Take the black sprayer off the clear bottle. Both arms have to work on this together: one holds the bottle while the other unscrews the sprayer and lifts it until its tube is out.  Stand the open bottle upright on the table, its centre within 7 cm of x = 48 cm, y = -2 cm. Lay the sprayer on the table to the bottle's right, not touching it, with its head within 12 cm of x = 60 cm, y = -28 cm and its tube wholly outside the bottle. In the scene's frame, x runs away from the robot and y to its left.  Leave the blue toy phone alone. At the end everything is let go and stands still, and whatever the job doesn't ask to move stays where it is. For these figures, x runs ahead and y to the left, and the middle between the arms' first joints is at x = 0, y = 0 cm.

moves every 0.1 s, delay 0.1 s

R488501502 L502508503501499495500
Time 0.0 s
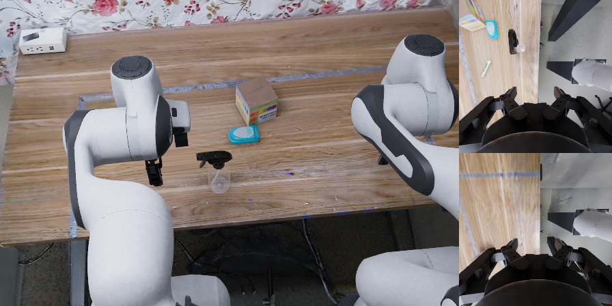C560 R581758401499600498510498401085e593671285 L455757386501600497514497401085e469671271

R476502505 L503515505502499490500
R460504509 L504526509504498485500
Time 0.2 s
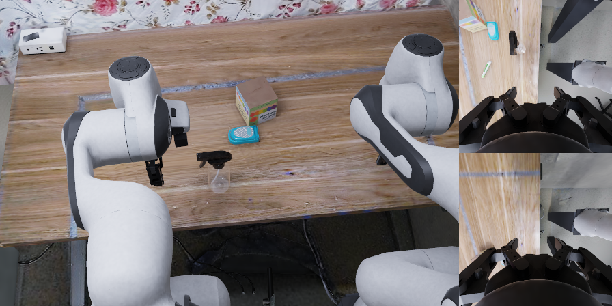C560 R576758401499600498510498401085e593671286 L456760387507600498515497401085e468670272

R454505511 L506529510505497483500
R451505511 L508531511505497482500
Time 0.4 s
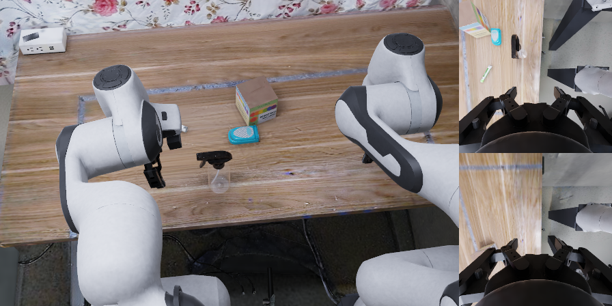C560 R567759403499600498510498401085e592669290 L457765389519598502517498401085e465669274

R450504511501499500500 L507531511505498481500
R451504511 L506530513505498481500
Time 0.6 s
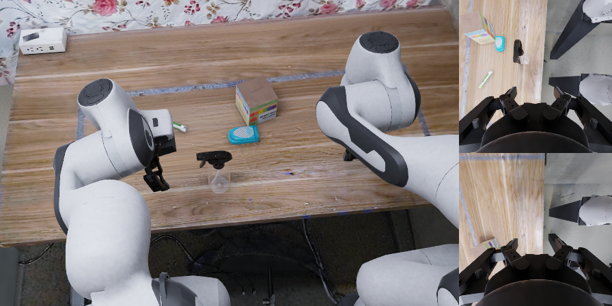C560 R557760405500600498511498401085e591667294 L458772391532595505518499402085e462668278

R451505511 L506530512505497481500
R451505511 L507530512505497482500
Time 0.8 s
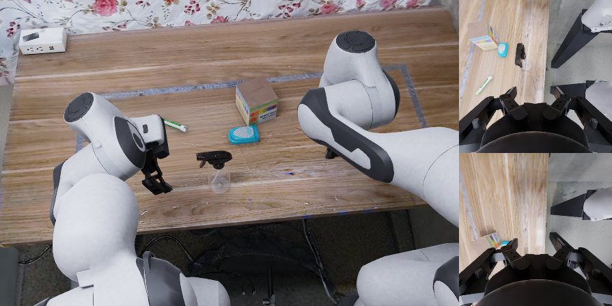C560 R547761407500600499512499401085e589666300 L459778393545589509521500402085e458666284

R450505512 L507530512505497482500
R450504511 L506530513505498481500
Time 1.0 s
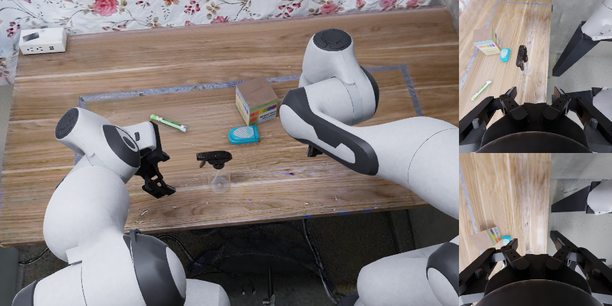C560 R536762409500600499512499401085e587664306 L461784395555582513523500403085e455665292

R450505511 L505530513505498481500
R451505511500500500500 L505529514505497481500
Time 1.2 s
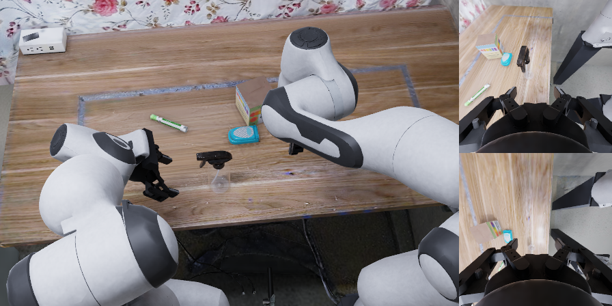C560 R526763411499600499511499401085e584664313 L462790397566573517525500403085e453664304

R452505512 L506529514505497482500
R457504511 L505527512505498483500
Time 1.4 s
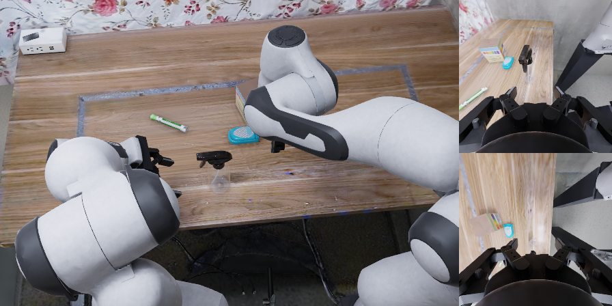C560 R516764413499600499512499401085e581664319 L464796399575563521527500404085e455665318

R461503510500500499500 L504526511504498484500
R470503508 L503520510504498487500
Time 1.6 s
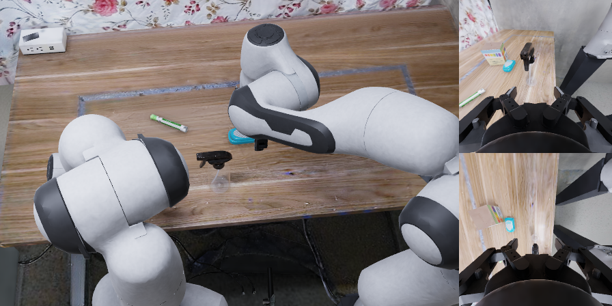C560 R508765415499600499512499401085e579664325 L465801401581554524528500404085e457669333

R474502506 L501517508504498489500
R484501504 L501510506502499493500
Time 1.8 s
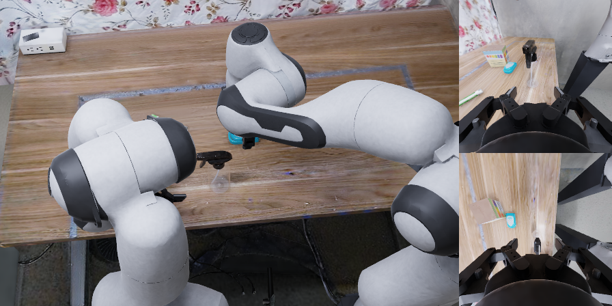C560 R502766416500600499512499401085e577665329 L465805402585547526530500404085e458673343

R488501503 L501508504501499495500
R495501502 L500503503
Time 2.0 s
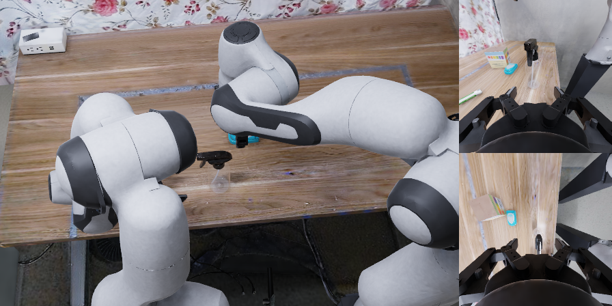C560 R500766416500600499512499401085e576665331 L465807403586543527530499405085e457675347

R498501501
hold
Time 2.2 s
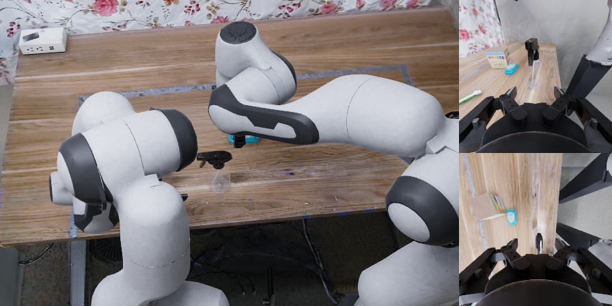C560 R499766416500600499512499401085e576665332 L465807403586543527530499405085e457676348

hold
hold
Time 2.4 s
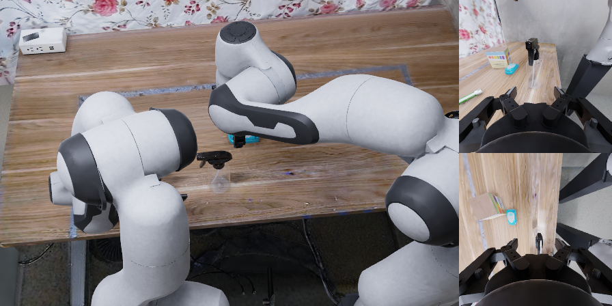C560 R499766416500600499512499401085e576665332 L465807403586543527530499405085e457676348

hold
R507500504501500500477 L507503503501500498500
R514501508501500500477 L515507505501500497500
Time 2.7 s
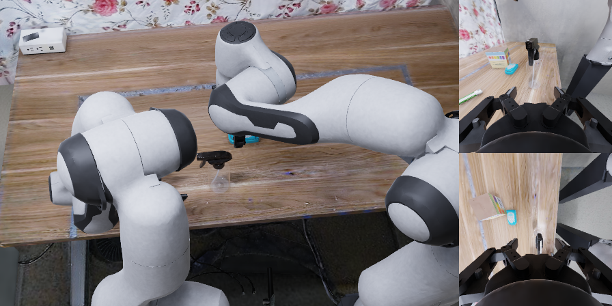C560 R500766417500600499512499401082e576665332 L466807404587542528530500405085e458676349

R527503513500500500480 L525513509501500496500
R533504516500500500489 L529516512502500495500
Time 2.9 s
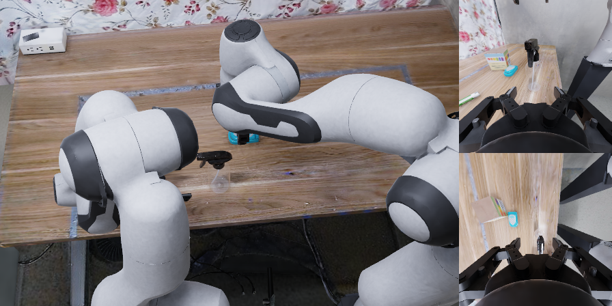C560 R505766419501600499512499401064e577665332 L471809405588539528530499405085e458678352

R536504517 L532515514502500496500
R536503517 L531516512501500497500
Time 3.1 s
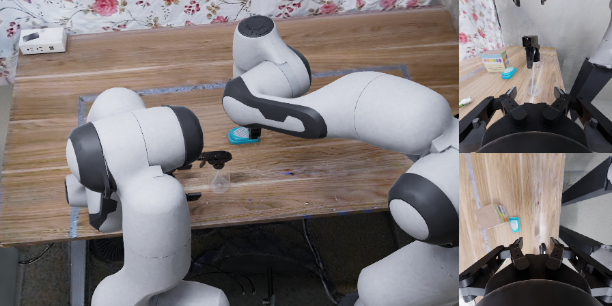C560 R512767423501600500511499401062e578665331 L477812408589535528530500405085e460681356

R531503514500501501500 L529513511
R527502513 L526512510
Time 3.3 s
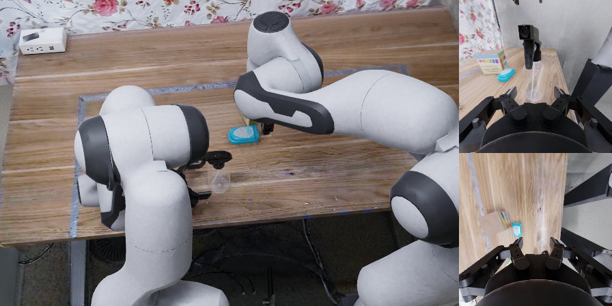C560 R520768427501600500510499401062e579665331 L484814410590534528530500405085e462683358

R518502508 L520510508
R515502506 L516508506
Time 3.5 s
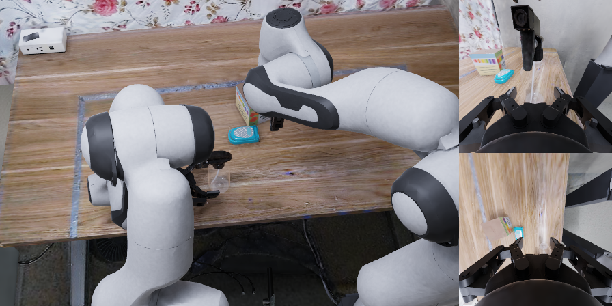C560 R524768429501600499510499401062e580664331 L489816411590534528530500405085e464684360

R509501503 L509506503
R505501502 L505504502
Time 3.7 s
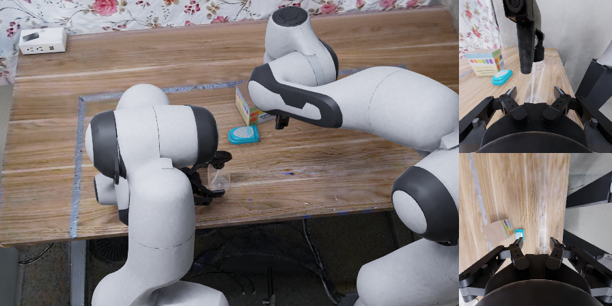C560 R526768430501600499510499401062e580664331 L491817412590534528530500405085e465685360

R501500500 L502502501
L500502501
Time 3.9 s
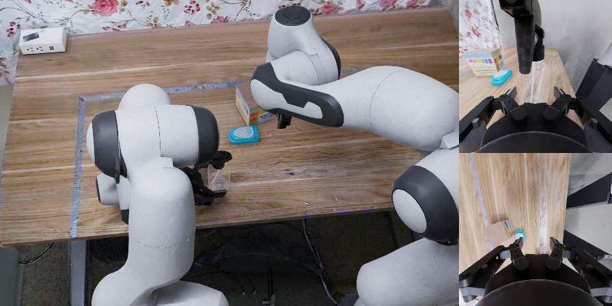C560 R526768430501600499510499401062e580664331 L491817412590534528530500405085e465685361

hold
hold
hold
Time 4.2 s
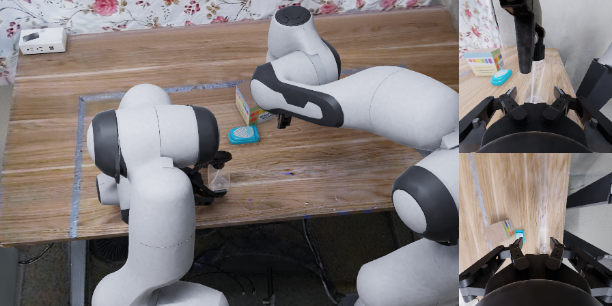C560 R526768430500600500510499401062e580664331 L491818412590534528530500405085e465685361

hold
hold
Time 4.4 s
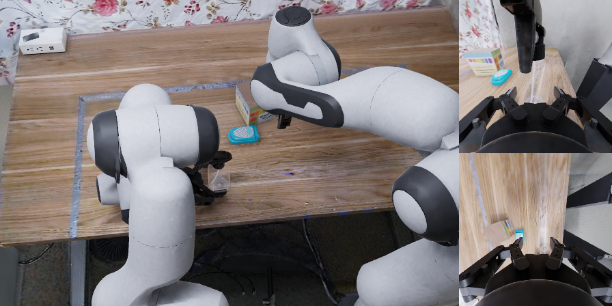C560 R526768430500600500510500401062e580664331 L491818412590534528530500405085e465685361

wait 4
L501500500500500500460
L501500500500500500460
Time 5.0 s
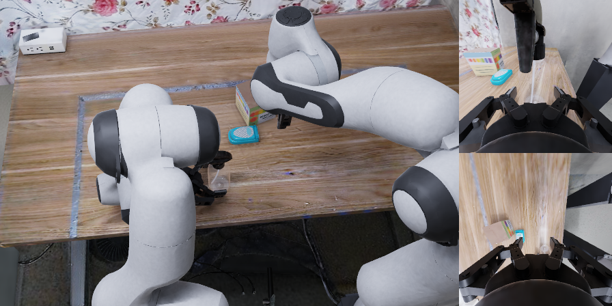C560 R526768430500600500510500401062e580664331 L491818412590534528530500405082e466685361

L502500500500500500460
L501500500500500500460
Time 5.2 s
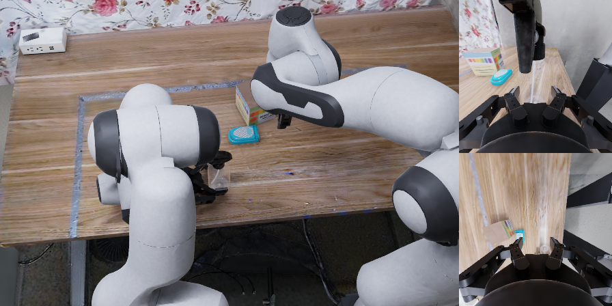C560 R526768430500600500510500401062e580664331 L491818412590534528530500405068e466685361

L502500500500500500460
L502500500500500500460
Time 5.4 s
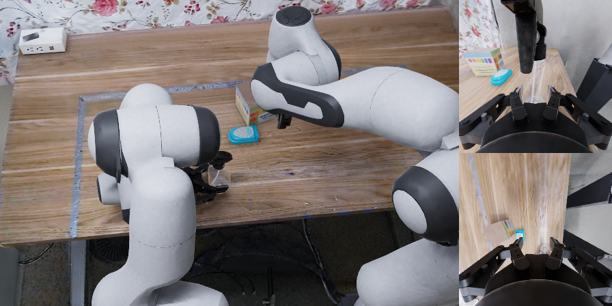C560 R526768430500600500510500401062e580664331 L491818413590534528530500405056e466685361

L504492501500500500460
L505485502500500500460
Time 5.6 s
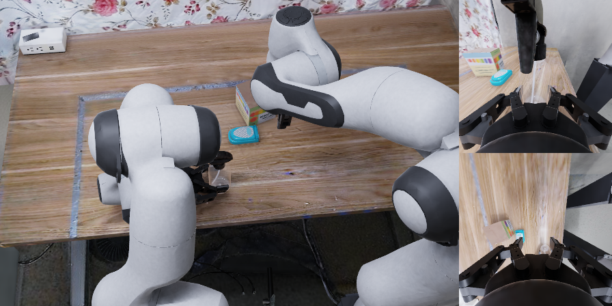C560 R526768430500600500510500401062e580664331 L492818413590534528530500405056e466684360

L518480509
L529482513
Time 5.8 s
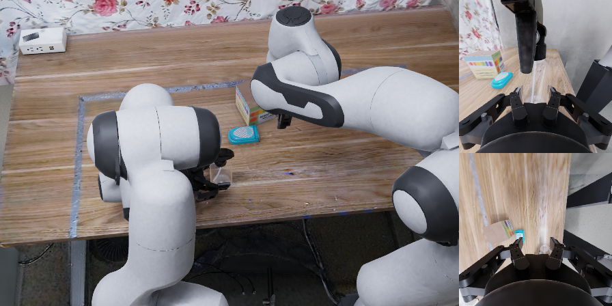C560 R526768430500600500510500401062e580664331 L494813414590534528530500405056e467682357

L544491519
L548498522
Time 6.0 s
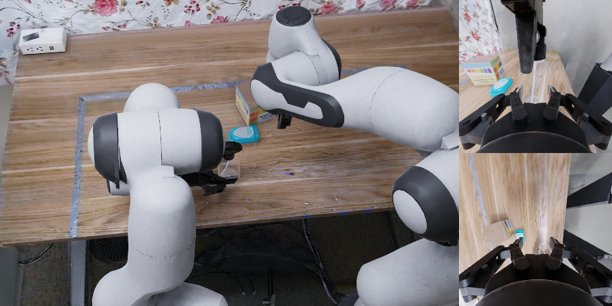C560 R526768430500600500510500401062e580664331 L503811418590534528530500405056e469681355

L548501524
L546501524
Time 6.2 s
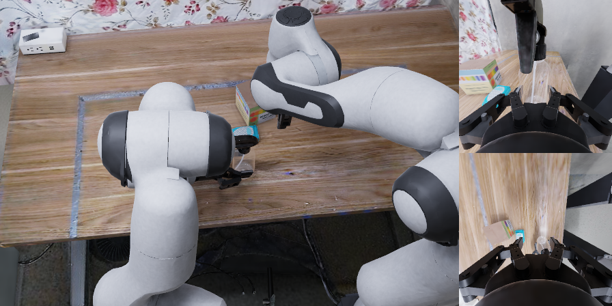C560 R526768430500600500510500401062e580664331 L513811423590534528530500404056e473681356

R500506500 L541501521
R500512500 L538501519
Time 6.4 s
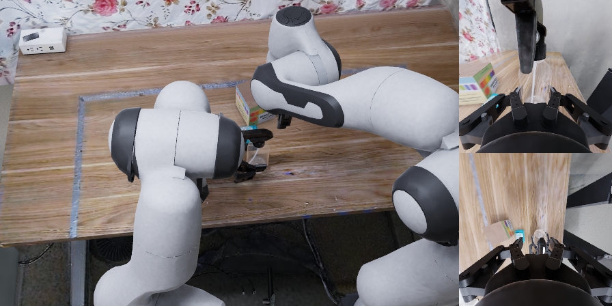C560 R526769430500600500510500401062e580664331 L522811427590534528530500404056e477683357

R500522501 L525509513
R499527502 L516516509
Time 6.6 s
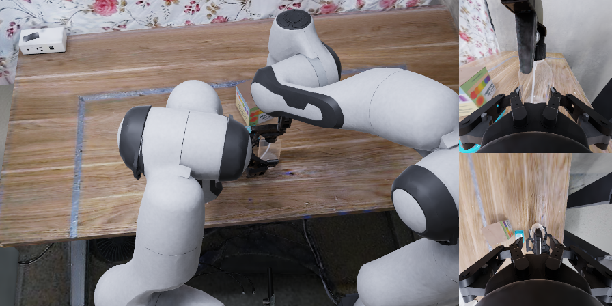C560 R526773430500600499510499401062e580665333 L529812430590534528530500405056e479685358

R500525502 L505518504
R500520501 L502514502
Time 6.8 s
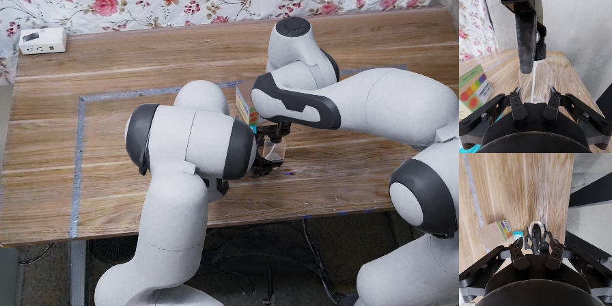C560 R526779430500600499511499401062e579665335 L530817431590535528530500405056e481687361

R500512501 L500506501
R500508501 L499502501
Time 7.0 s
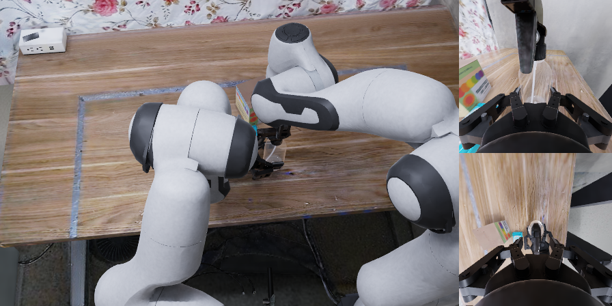C560 R527781430500600499511499401062e579665336 L530818431590534528530500405056e481689362

R500504501 L499502501
L499502501
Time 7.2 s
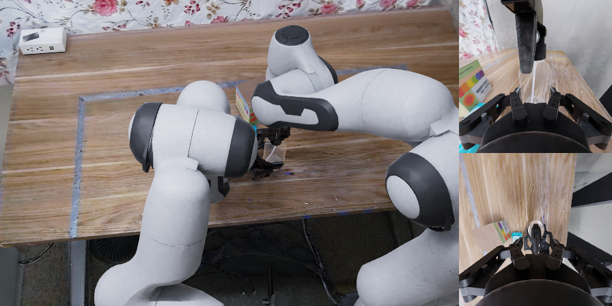C560 R527782430500600499511499401062e579666337 L530818431590534528530500405056e481689362

hold
hold
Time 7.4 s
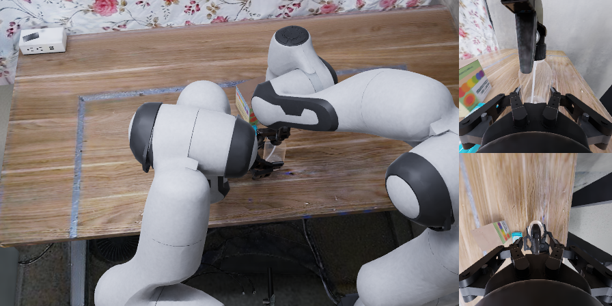C560 R527782430500600499511499401062e579666337 L530818431590534528530500405056e481689362

hold
hold
hold
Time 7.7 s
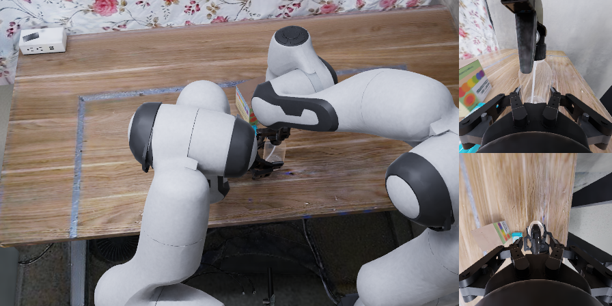C560 R527782430500600500510500401062e579666337 L530818431590534528530500405056e481689362

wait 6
R500510500
R500521500
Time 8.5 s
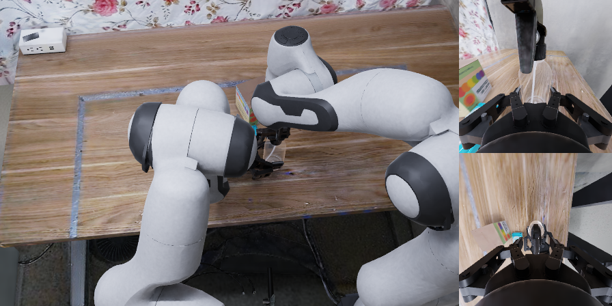C560 R527783430500600499510499401062e579666338 L530818431590534528530500405056e481689362

R500526500
R500521500
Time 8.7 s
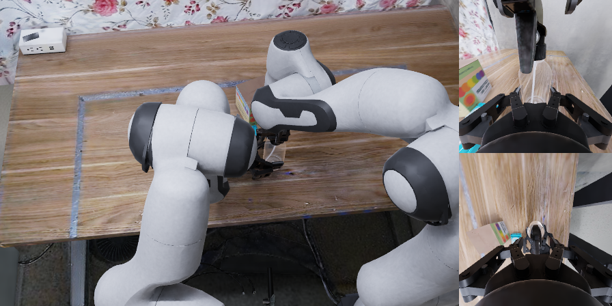C560 R527789430500600499510499401062e578667341 L530818431590534528530500405056e481689362

R501510500
R501507500
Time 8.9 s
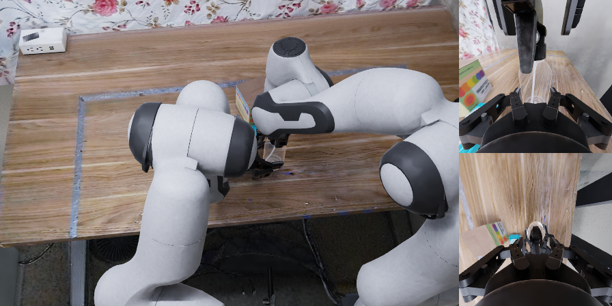C560 R527791430500600499510499401062e578667343 L530818431590534528530500405056e481689362

R501504500500500500460
R501503501500500500460
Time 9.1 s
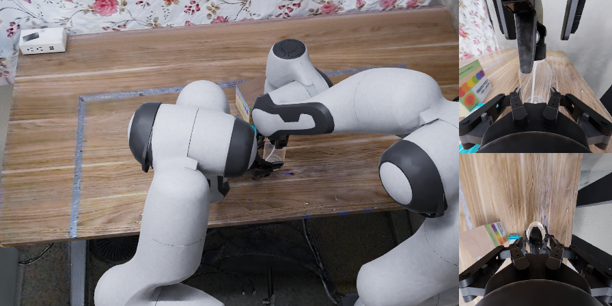C560 R527793430500600499511499401059e578667343 L530818431590534528530500405056e481689362

R501501501500500500460
R500501500500500500460
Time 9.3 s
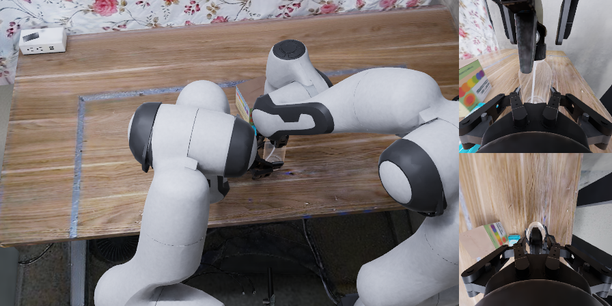C560 R527793430500600499510499401041e578667343 L530818431590534528530500405056e481689362

R500501500500500500460
R500501500500500500468
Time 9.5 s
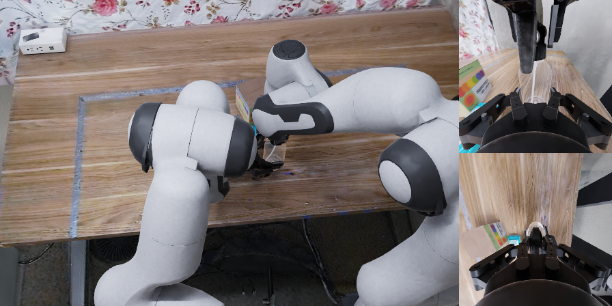C560 R527793430500600499510499401029e578667344 L530818431590534528530500405056e481689362

R500502500500477500471
R500502500500455500471
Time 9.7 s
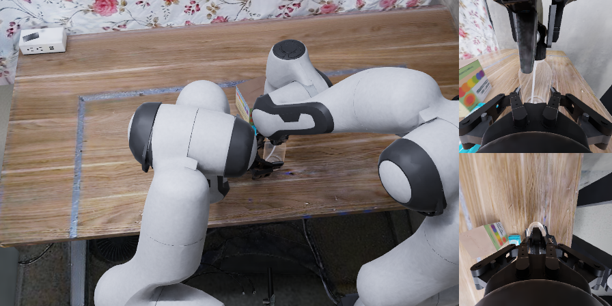C560 R527793430501600500524499403029e578667344 L530818431590534528530500405056e481689362

R501501500500468501471
R501501499500467501490
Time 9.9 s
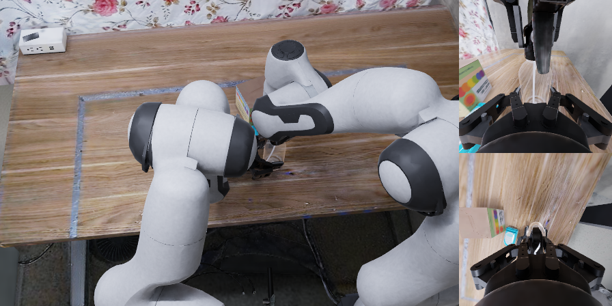C560 R527793430501600500549499413029e578667344 L530818431590534528530500405056e481689362

R501501499500454500490
R501501499499468501490
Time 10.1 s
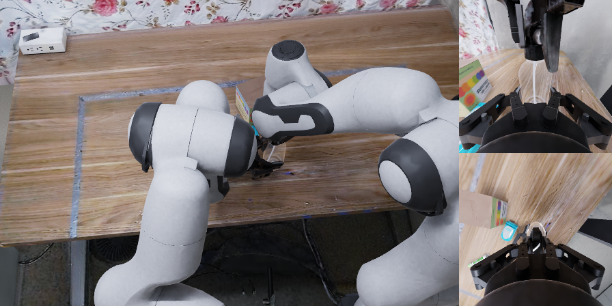C560 R527793430501600500576499434029e578667344 L530818431590534528530500405056e481689362

R501501499499467501490
R501501499500455500490
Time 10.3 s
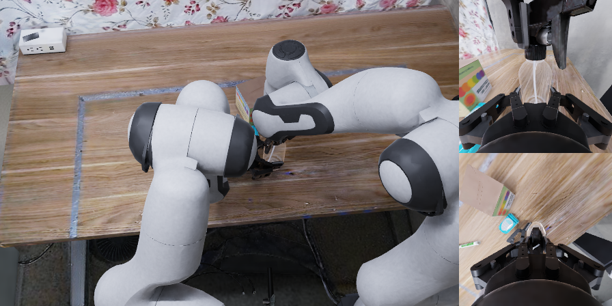C560 R527793430501600500588500452029e578667344 L530818431590534528530500405056e481689362

R501501499500468500490
R501501499499467500490
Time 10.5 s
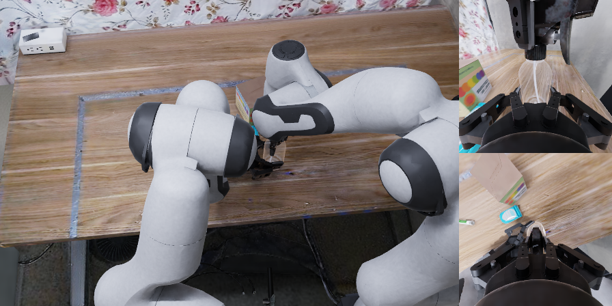C560 R527793430501600500597499477029e578667343 L530818431590534528530500405056e481689362

R501502499499454500490
R501503499499468501490
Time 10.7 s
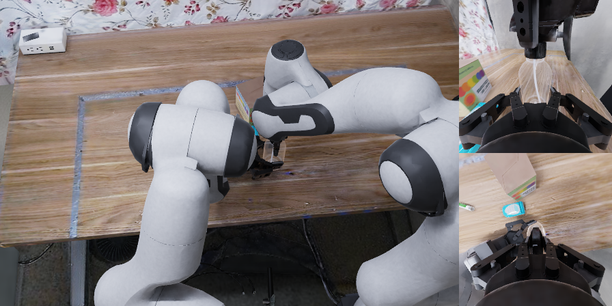C560 R527792430501600500599499511029e578667343 L530818432590534528530500405056e481689362

R501505498499467501490
R501506498500454500490
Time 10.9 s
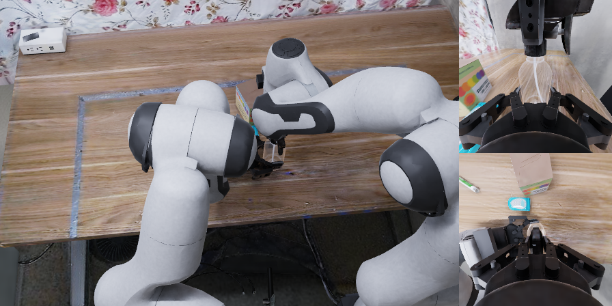C560 R527791430501600501595499532029e578667343 L530818432590534528530500405056e481689362

R501507498499468501490
R501502498499491501490
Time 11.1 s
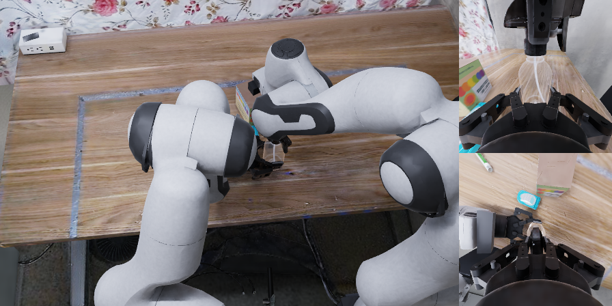C560 R527791430501600501583499556029e578667343 L530818432590534528530500405056e481689362

R501496498
R501489498
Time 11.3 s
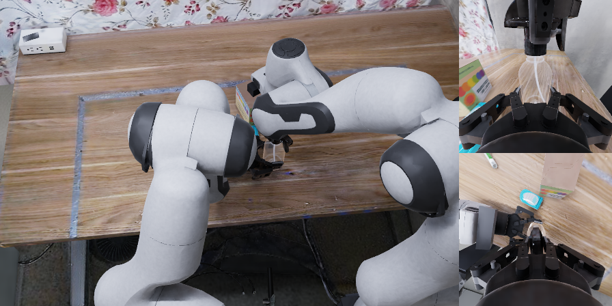C560 R527791430501600501582499557029e578667343 L530818432590534528530500405056e481689362

R501483498
R501486499
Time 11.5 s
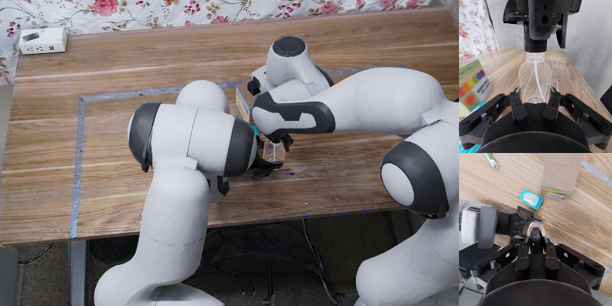C560 R527788430501600500582499557029e578667341 L530818432590534528530500405056e481689362

R501495499
R500502499
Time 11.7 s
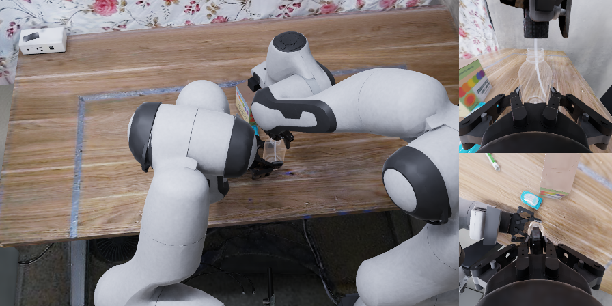C560 R527787430501600500582499557029e578666340 L530818432590534528530500405056e481689362

hold
hold
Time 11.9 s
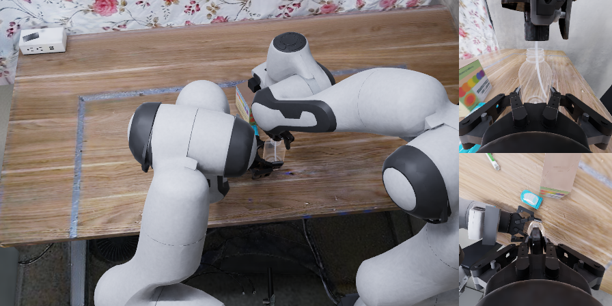C560 R527787430501600500582499557029e578666340 L530818432590534528530500405056e481689362

hold
hold
hold
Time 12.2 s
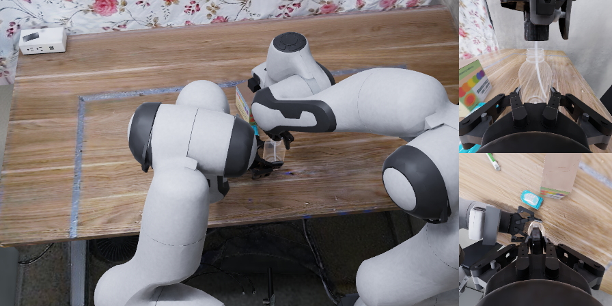C560 R527787430500600500582500557029e578666340 L530818432590534528530500405056e481689362

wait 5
R500484501
R499467503
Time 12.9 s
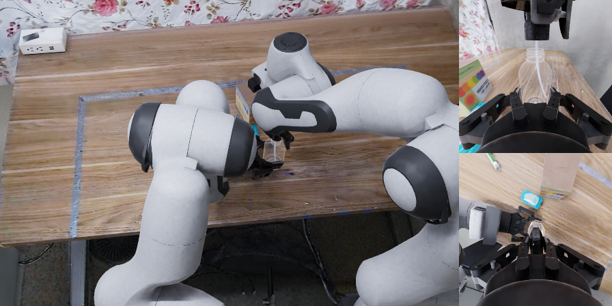C560 R527786430500600500582500557029e579666338 L530818432590534528530500405056e481689362

R498449506500501500490
R498446508499502500490
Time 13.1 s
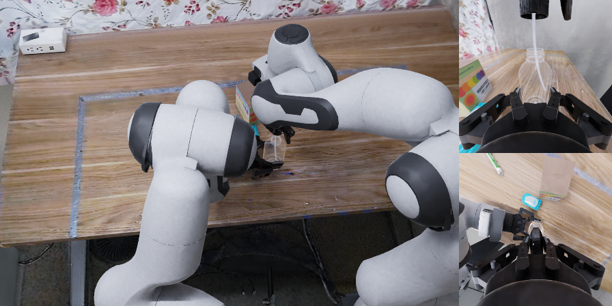C560 R526775431500600501583499556029e579665335 L530818432590534528530500405056e481689362

R499448509499503499490
R500448510499503499490
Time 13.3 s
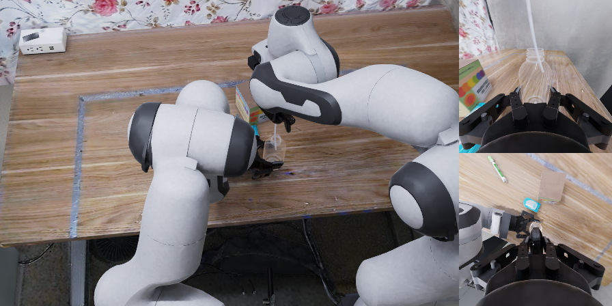C560 R526764433500600501584500555029e580665332 L530818432590534528530500405056e481689362

R509456514498503502490
R519465519497504504490
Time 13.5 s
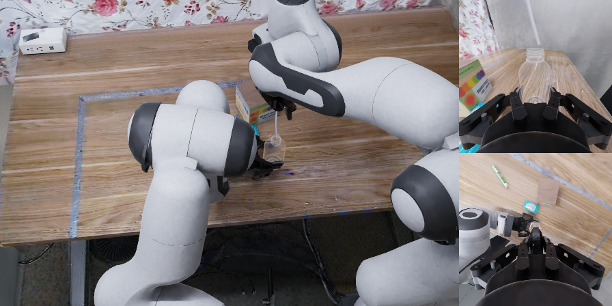C560 R526754435499600500585500553029e580664331 L530818432590534528530500405056e481689362

R534491528495504507490
R536508533494503509490
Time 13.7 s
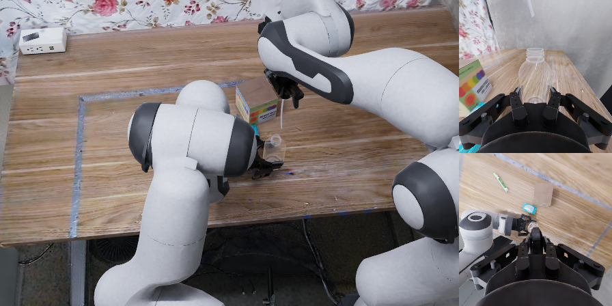C560 R533750441495600498586506550029e581665334 L530818432590534528530500405056e481689362

R538521534494502510490 L500502499500500501529
R538519536495503510490 L500502499500500501529
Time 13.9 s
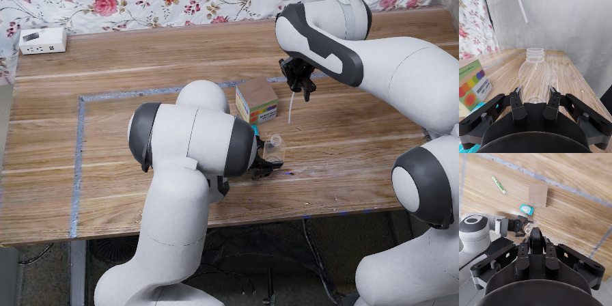C560 R542755448487599493587514548029e583666339 L530818432590534528530500405056e481689362

R531524529494503511490 L500502499500500501529
R525534524493503512490 L502496500500500499522
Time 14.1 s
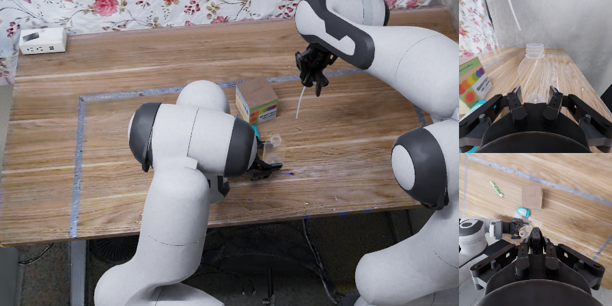C560 R549759454479597490586523545029e585668347 L529820431589536528530500405072e481689363

R521546520493502513490 L502493501500500499513
R518547519494502513490 L501496500
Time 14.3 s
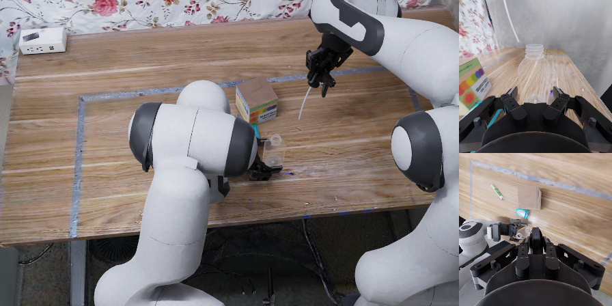C560 R553768458470594485585533542029e587671354 L530819432589535528530500405085e481689362

R517546517494503513490 L493496496
R517546518494503513490 L486494494
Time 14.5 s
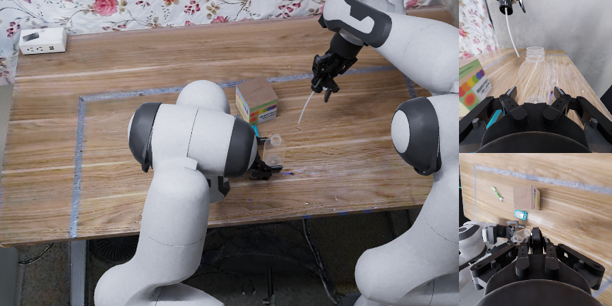C560 R557778461461590482582543538029e590675362 L529818431589535528530500405085e480688362

R518547518494502513490 L473488491
R518547518494502513490 L466484489
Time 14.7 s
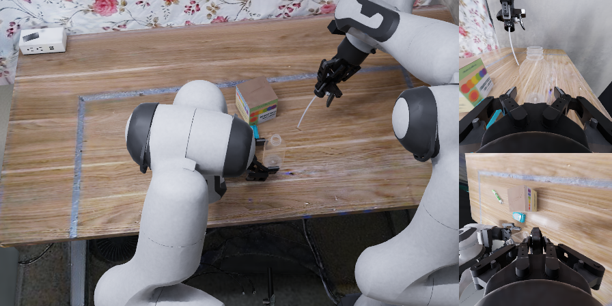C560 R561788465452585479578552535029e593681370 L525817430589535528530500405085e478687361

R518547517494502513490 L466476488
R517547516495502512490 L472469489
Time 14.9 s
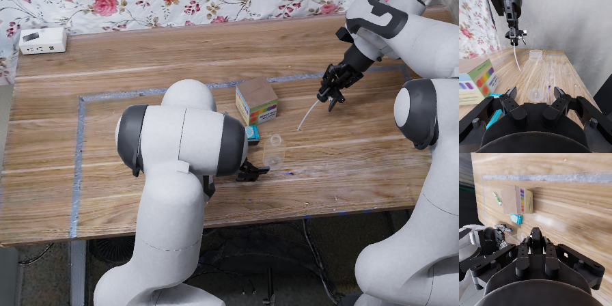C560 R565798468444580477573561531029e597689378 L517813428589535529530500405085e475683358

R514545513497501507490 L484467492
R511541510498500503490 L489472494
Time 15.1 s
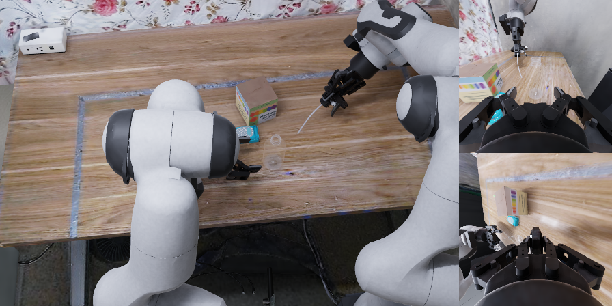C560 R568808471438575476569566528029e601696384 L513806426589535528530500405085e472679353

R507533506 L494481496
R508529504 L494485497
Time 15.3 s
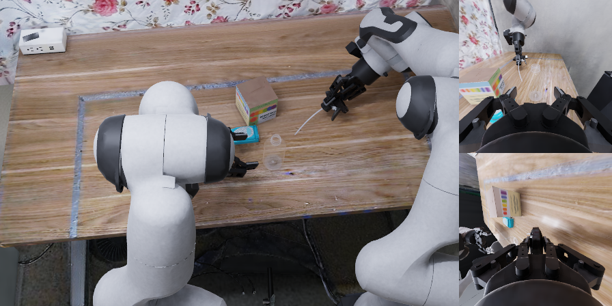C560 R569815472438574475569567528029e602701388 L511802426589535528530500405085e470677349

R508521502 L497492497
R505515501 L499497498
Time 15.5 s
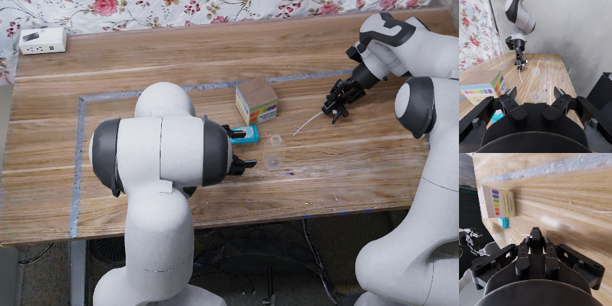C560 R571820472438574475569567528029e603704389 L511800426589535528530500405085e470675348

R502508501
R501507501
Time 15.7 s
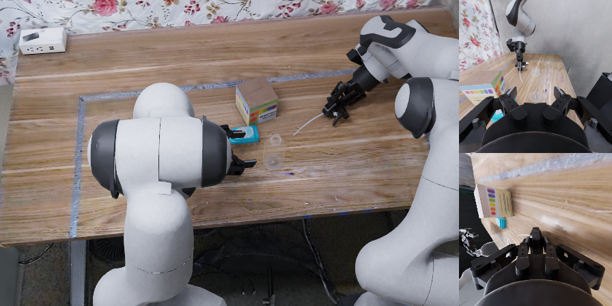C560 R571821473438574475569567528029e603706390 L511800425589535528530500405085e470675347

R501504500
R501503500
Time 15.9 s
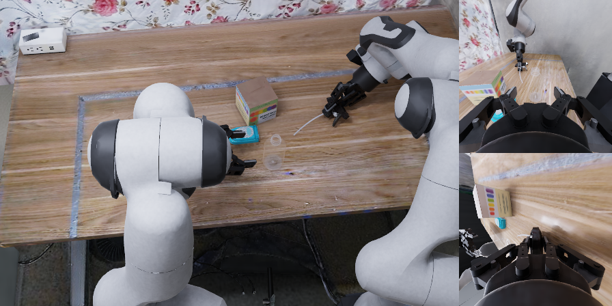C560 R572822473438574475569567528029e603706390 L511800425589535528530500405085e470675347

R501502500
R501502499
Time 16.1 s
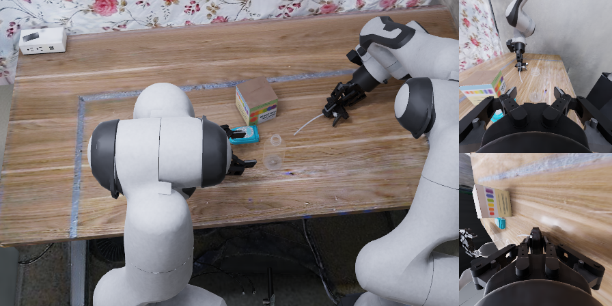C560 R572822473438574475569567528029e603706390 L511800425589535528530500405085e470675347

R501503499
R500502500
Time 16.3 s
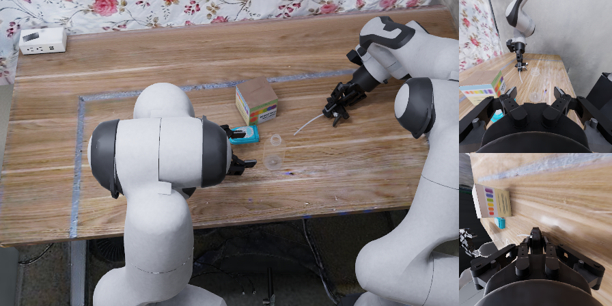C560 R572822473438574475569567528029e603706390 L511800425589535528530500405085e470675347

hold
hold
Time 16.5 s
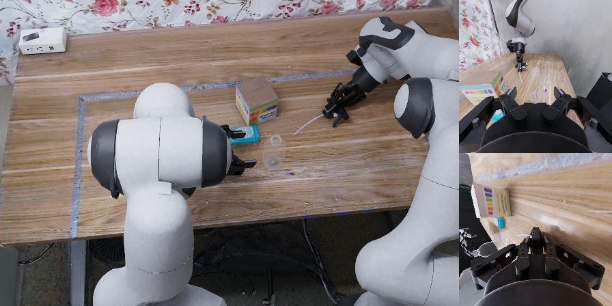C560 R572822473438575475569567528029e603706391 L511800425589535528530500405085e470675347

hold
hold
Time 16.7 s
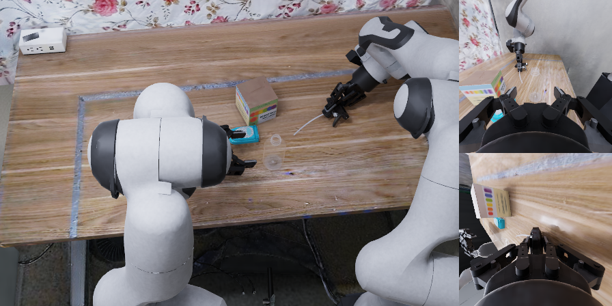C560 R572822473438575475569567528029e603706391 L511800425589535528530500405085e470675347

hold
R500500500500500500519
R501500500500500500519
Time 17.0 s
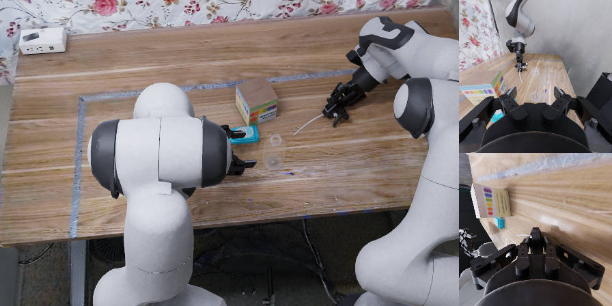C560 R572822473438575475569567528029e603706391 L511800425589535528530500405085e470675347

R501500500500500500519
R501500500500500500513
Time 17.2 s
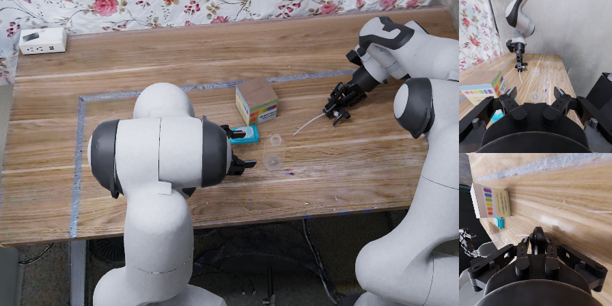C560 R572822473439575475569567528044e603706391 L511800425589535528530500405085e470675347

R507499503
R513498505
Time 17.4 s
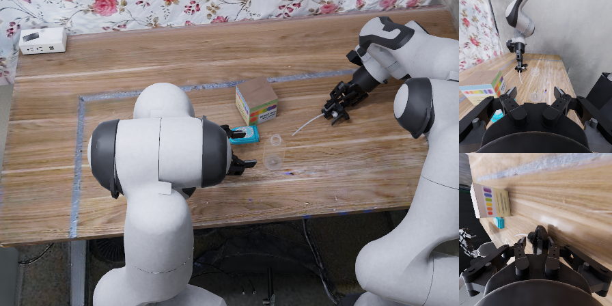C560 R572822473439575475569566528048e604707391 L511800425589535528530500405085e470675347

R523494509
R527491510
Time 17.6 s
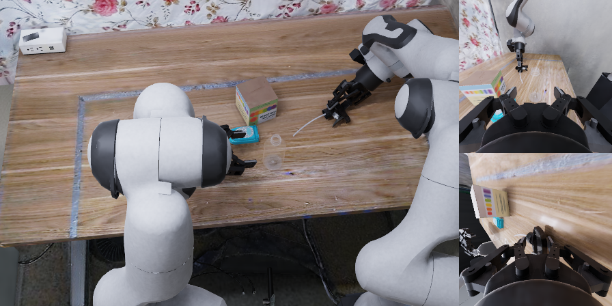C560 R577821475439575475569566528048e605708391 L511800425589535528530500405085e470675347

R523477509
R516465507
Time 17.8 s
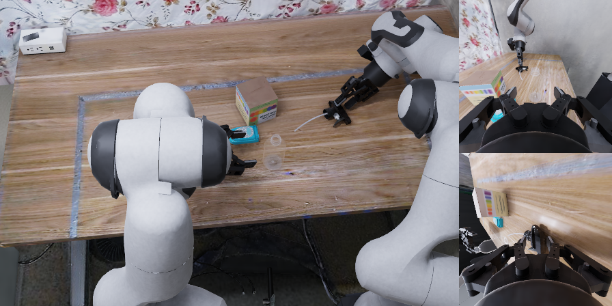C560 R582818477438575475569567528048e607708391 L511800425589535528530500405085e470675347

R510457504
R508457503
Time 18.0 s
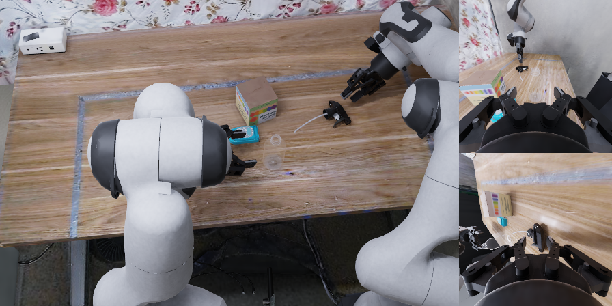C560 R584809478439575475569566528048e607706389 L511800425589535528530500405085e470675347

R508466501
R507471501
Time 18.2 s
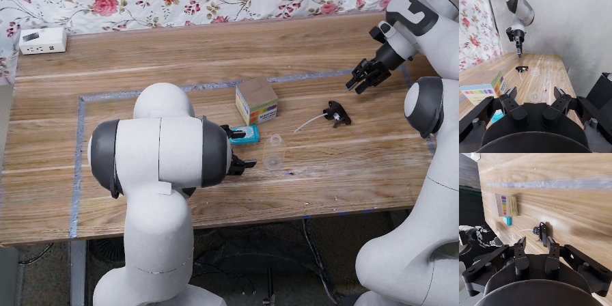C560 R586801479439575475569566528048e608703388 L511800425589535528530500405085e470675347

R503485500
R500495500
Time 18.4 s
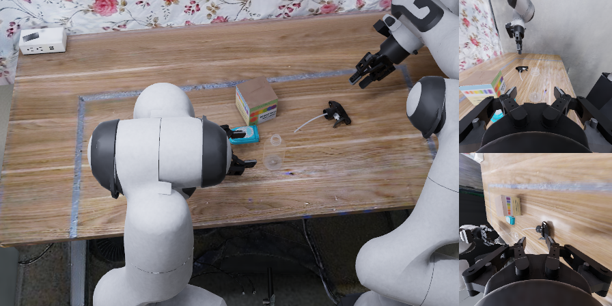C560 R587797479439575475569566528048e608702387 L511800425589535528530500405085e470675347

R499503500
hold
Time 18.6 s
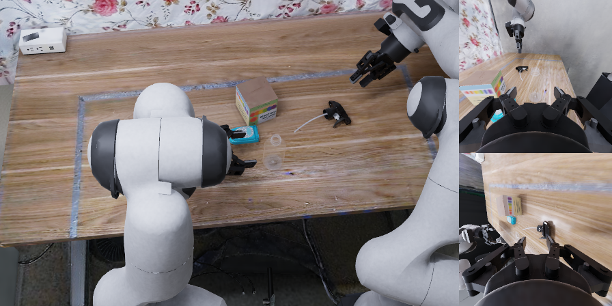C560 R587797479438574474569567528048e608702387 L511800425589535528530500405085e470675347

hold
hold
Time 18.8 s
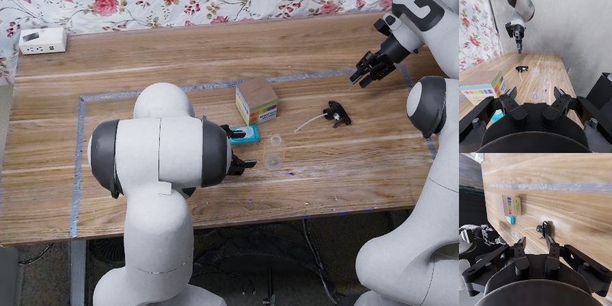C560 R587797479438575474569567528048e608702387 L511800425589535528530500405085e470675347

hold
hold
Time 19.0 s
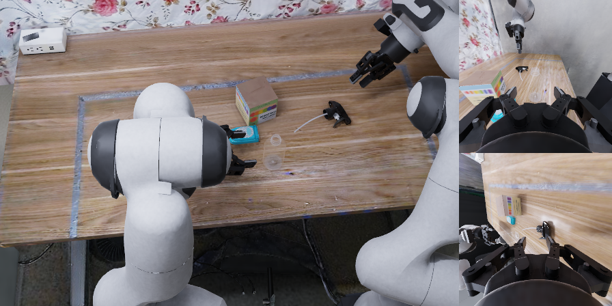C560 R587797479439575474569567528048e608702387 L511800425589535528530500405085e470675347

hold
hold
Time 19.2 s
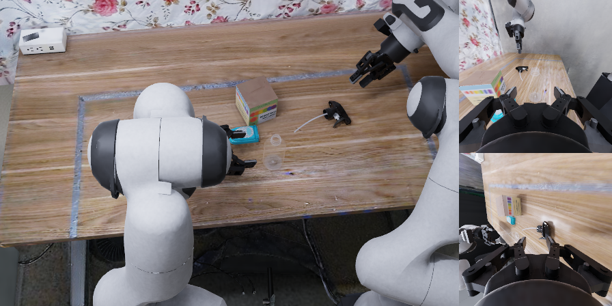C560 R587797479438575475569567528048e608702387 L511800425589535528530500405085e470675347

hold
hold
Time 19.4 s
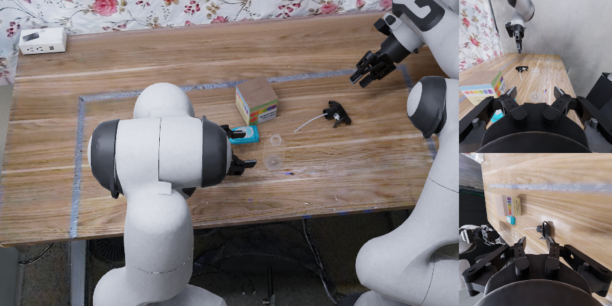C560 R587797479438575475569567528048e608702387 L511800425589535528530500405085e470675347

hold
hold
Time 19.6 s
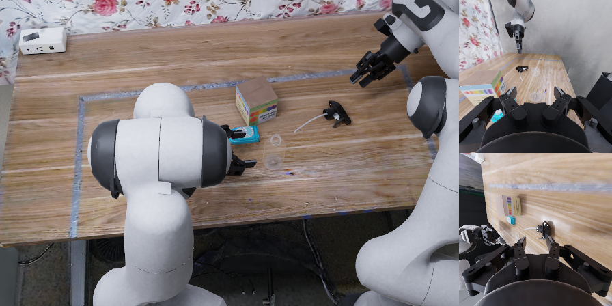C560 R587797479438575475569567528048e608702387 L511800425589535528530500405085e470675347

hold
hold
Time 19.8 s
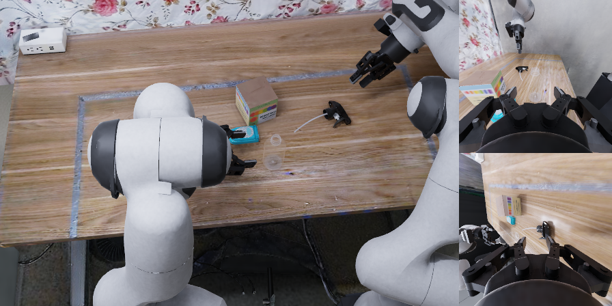C560 R587797479438575475569567528048e608702387 L511800425589535528530500405085e470675347

done
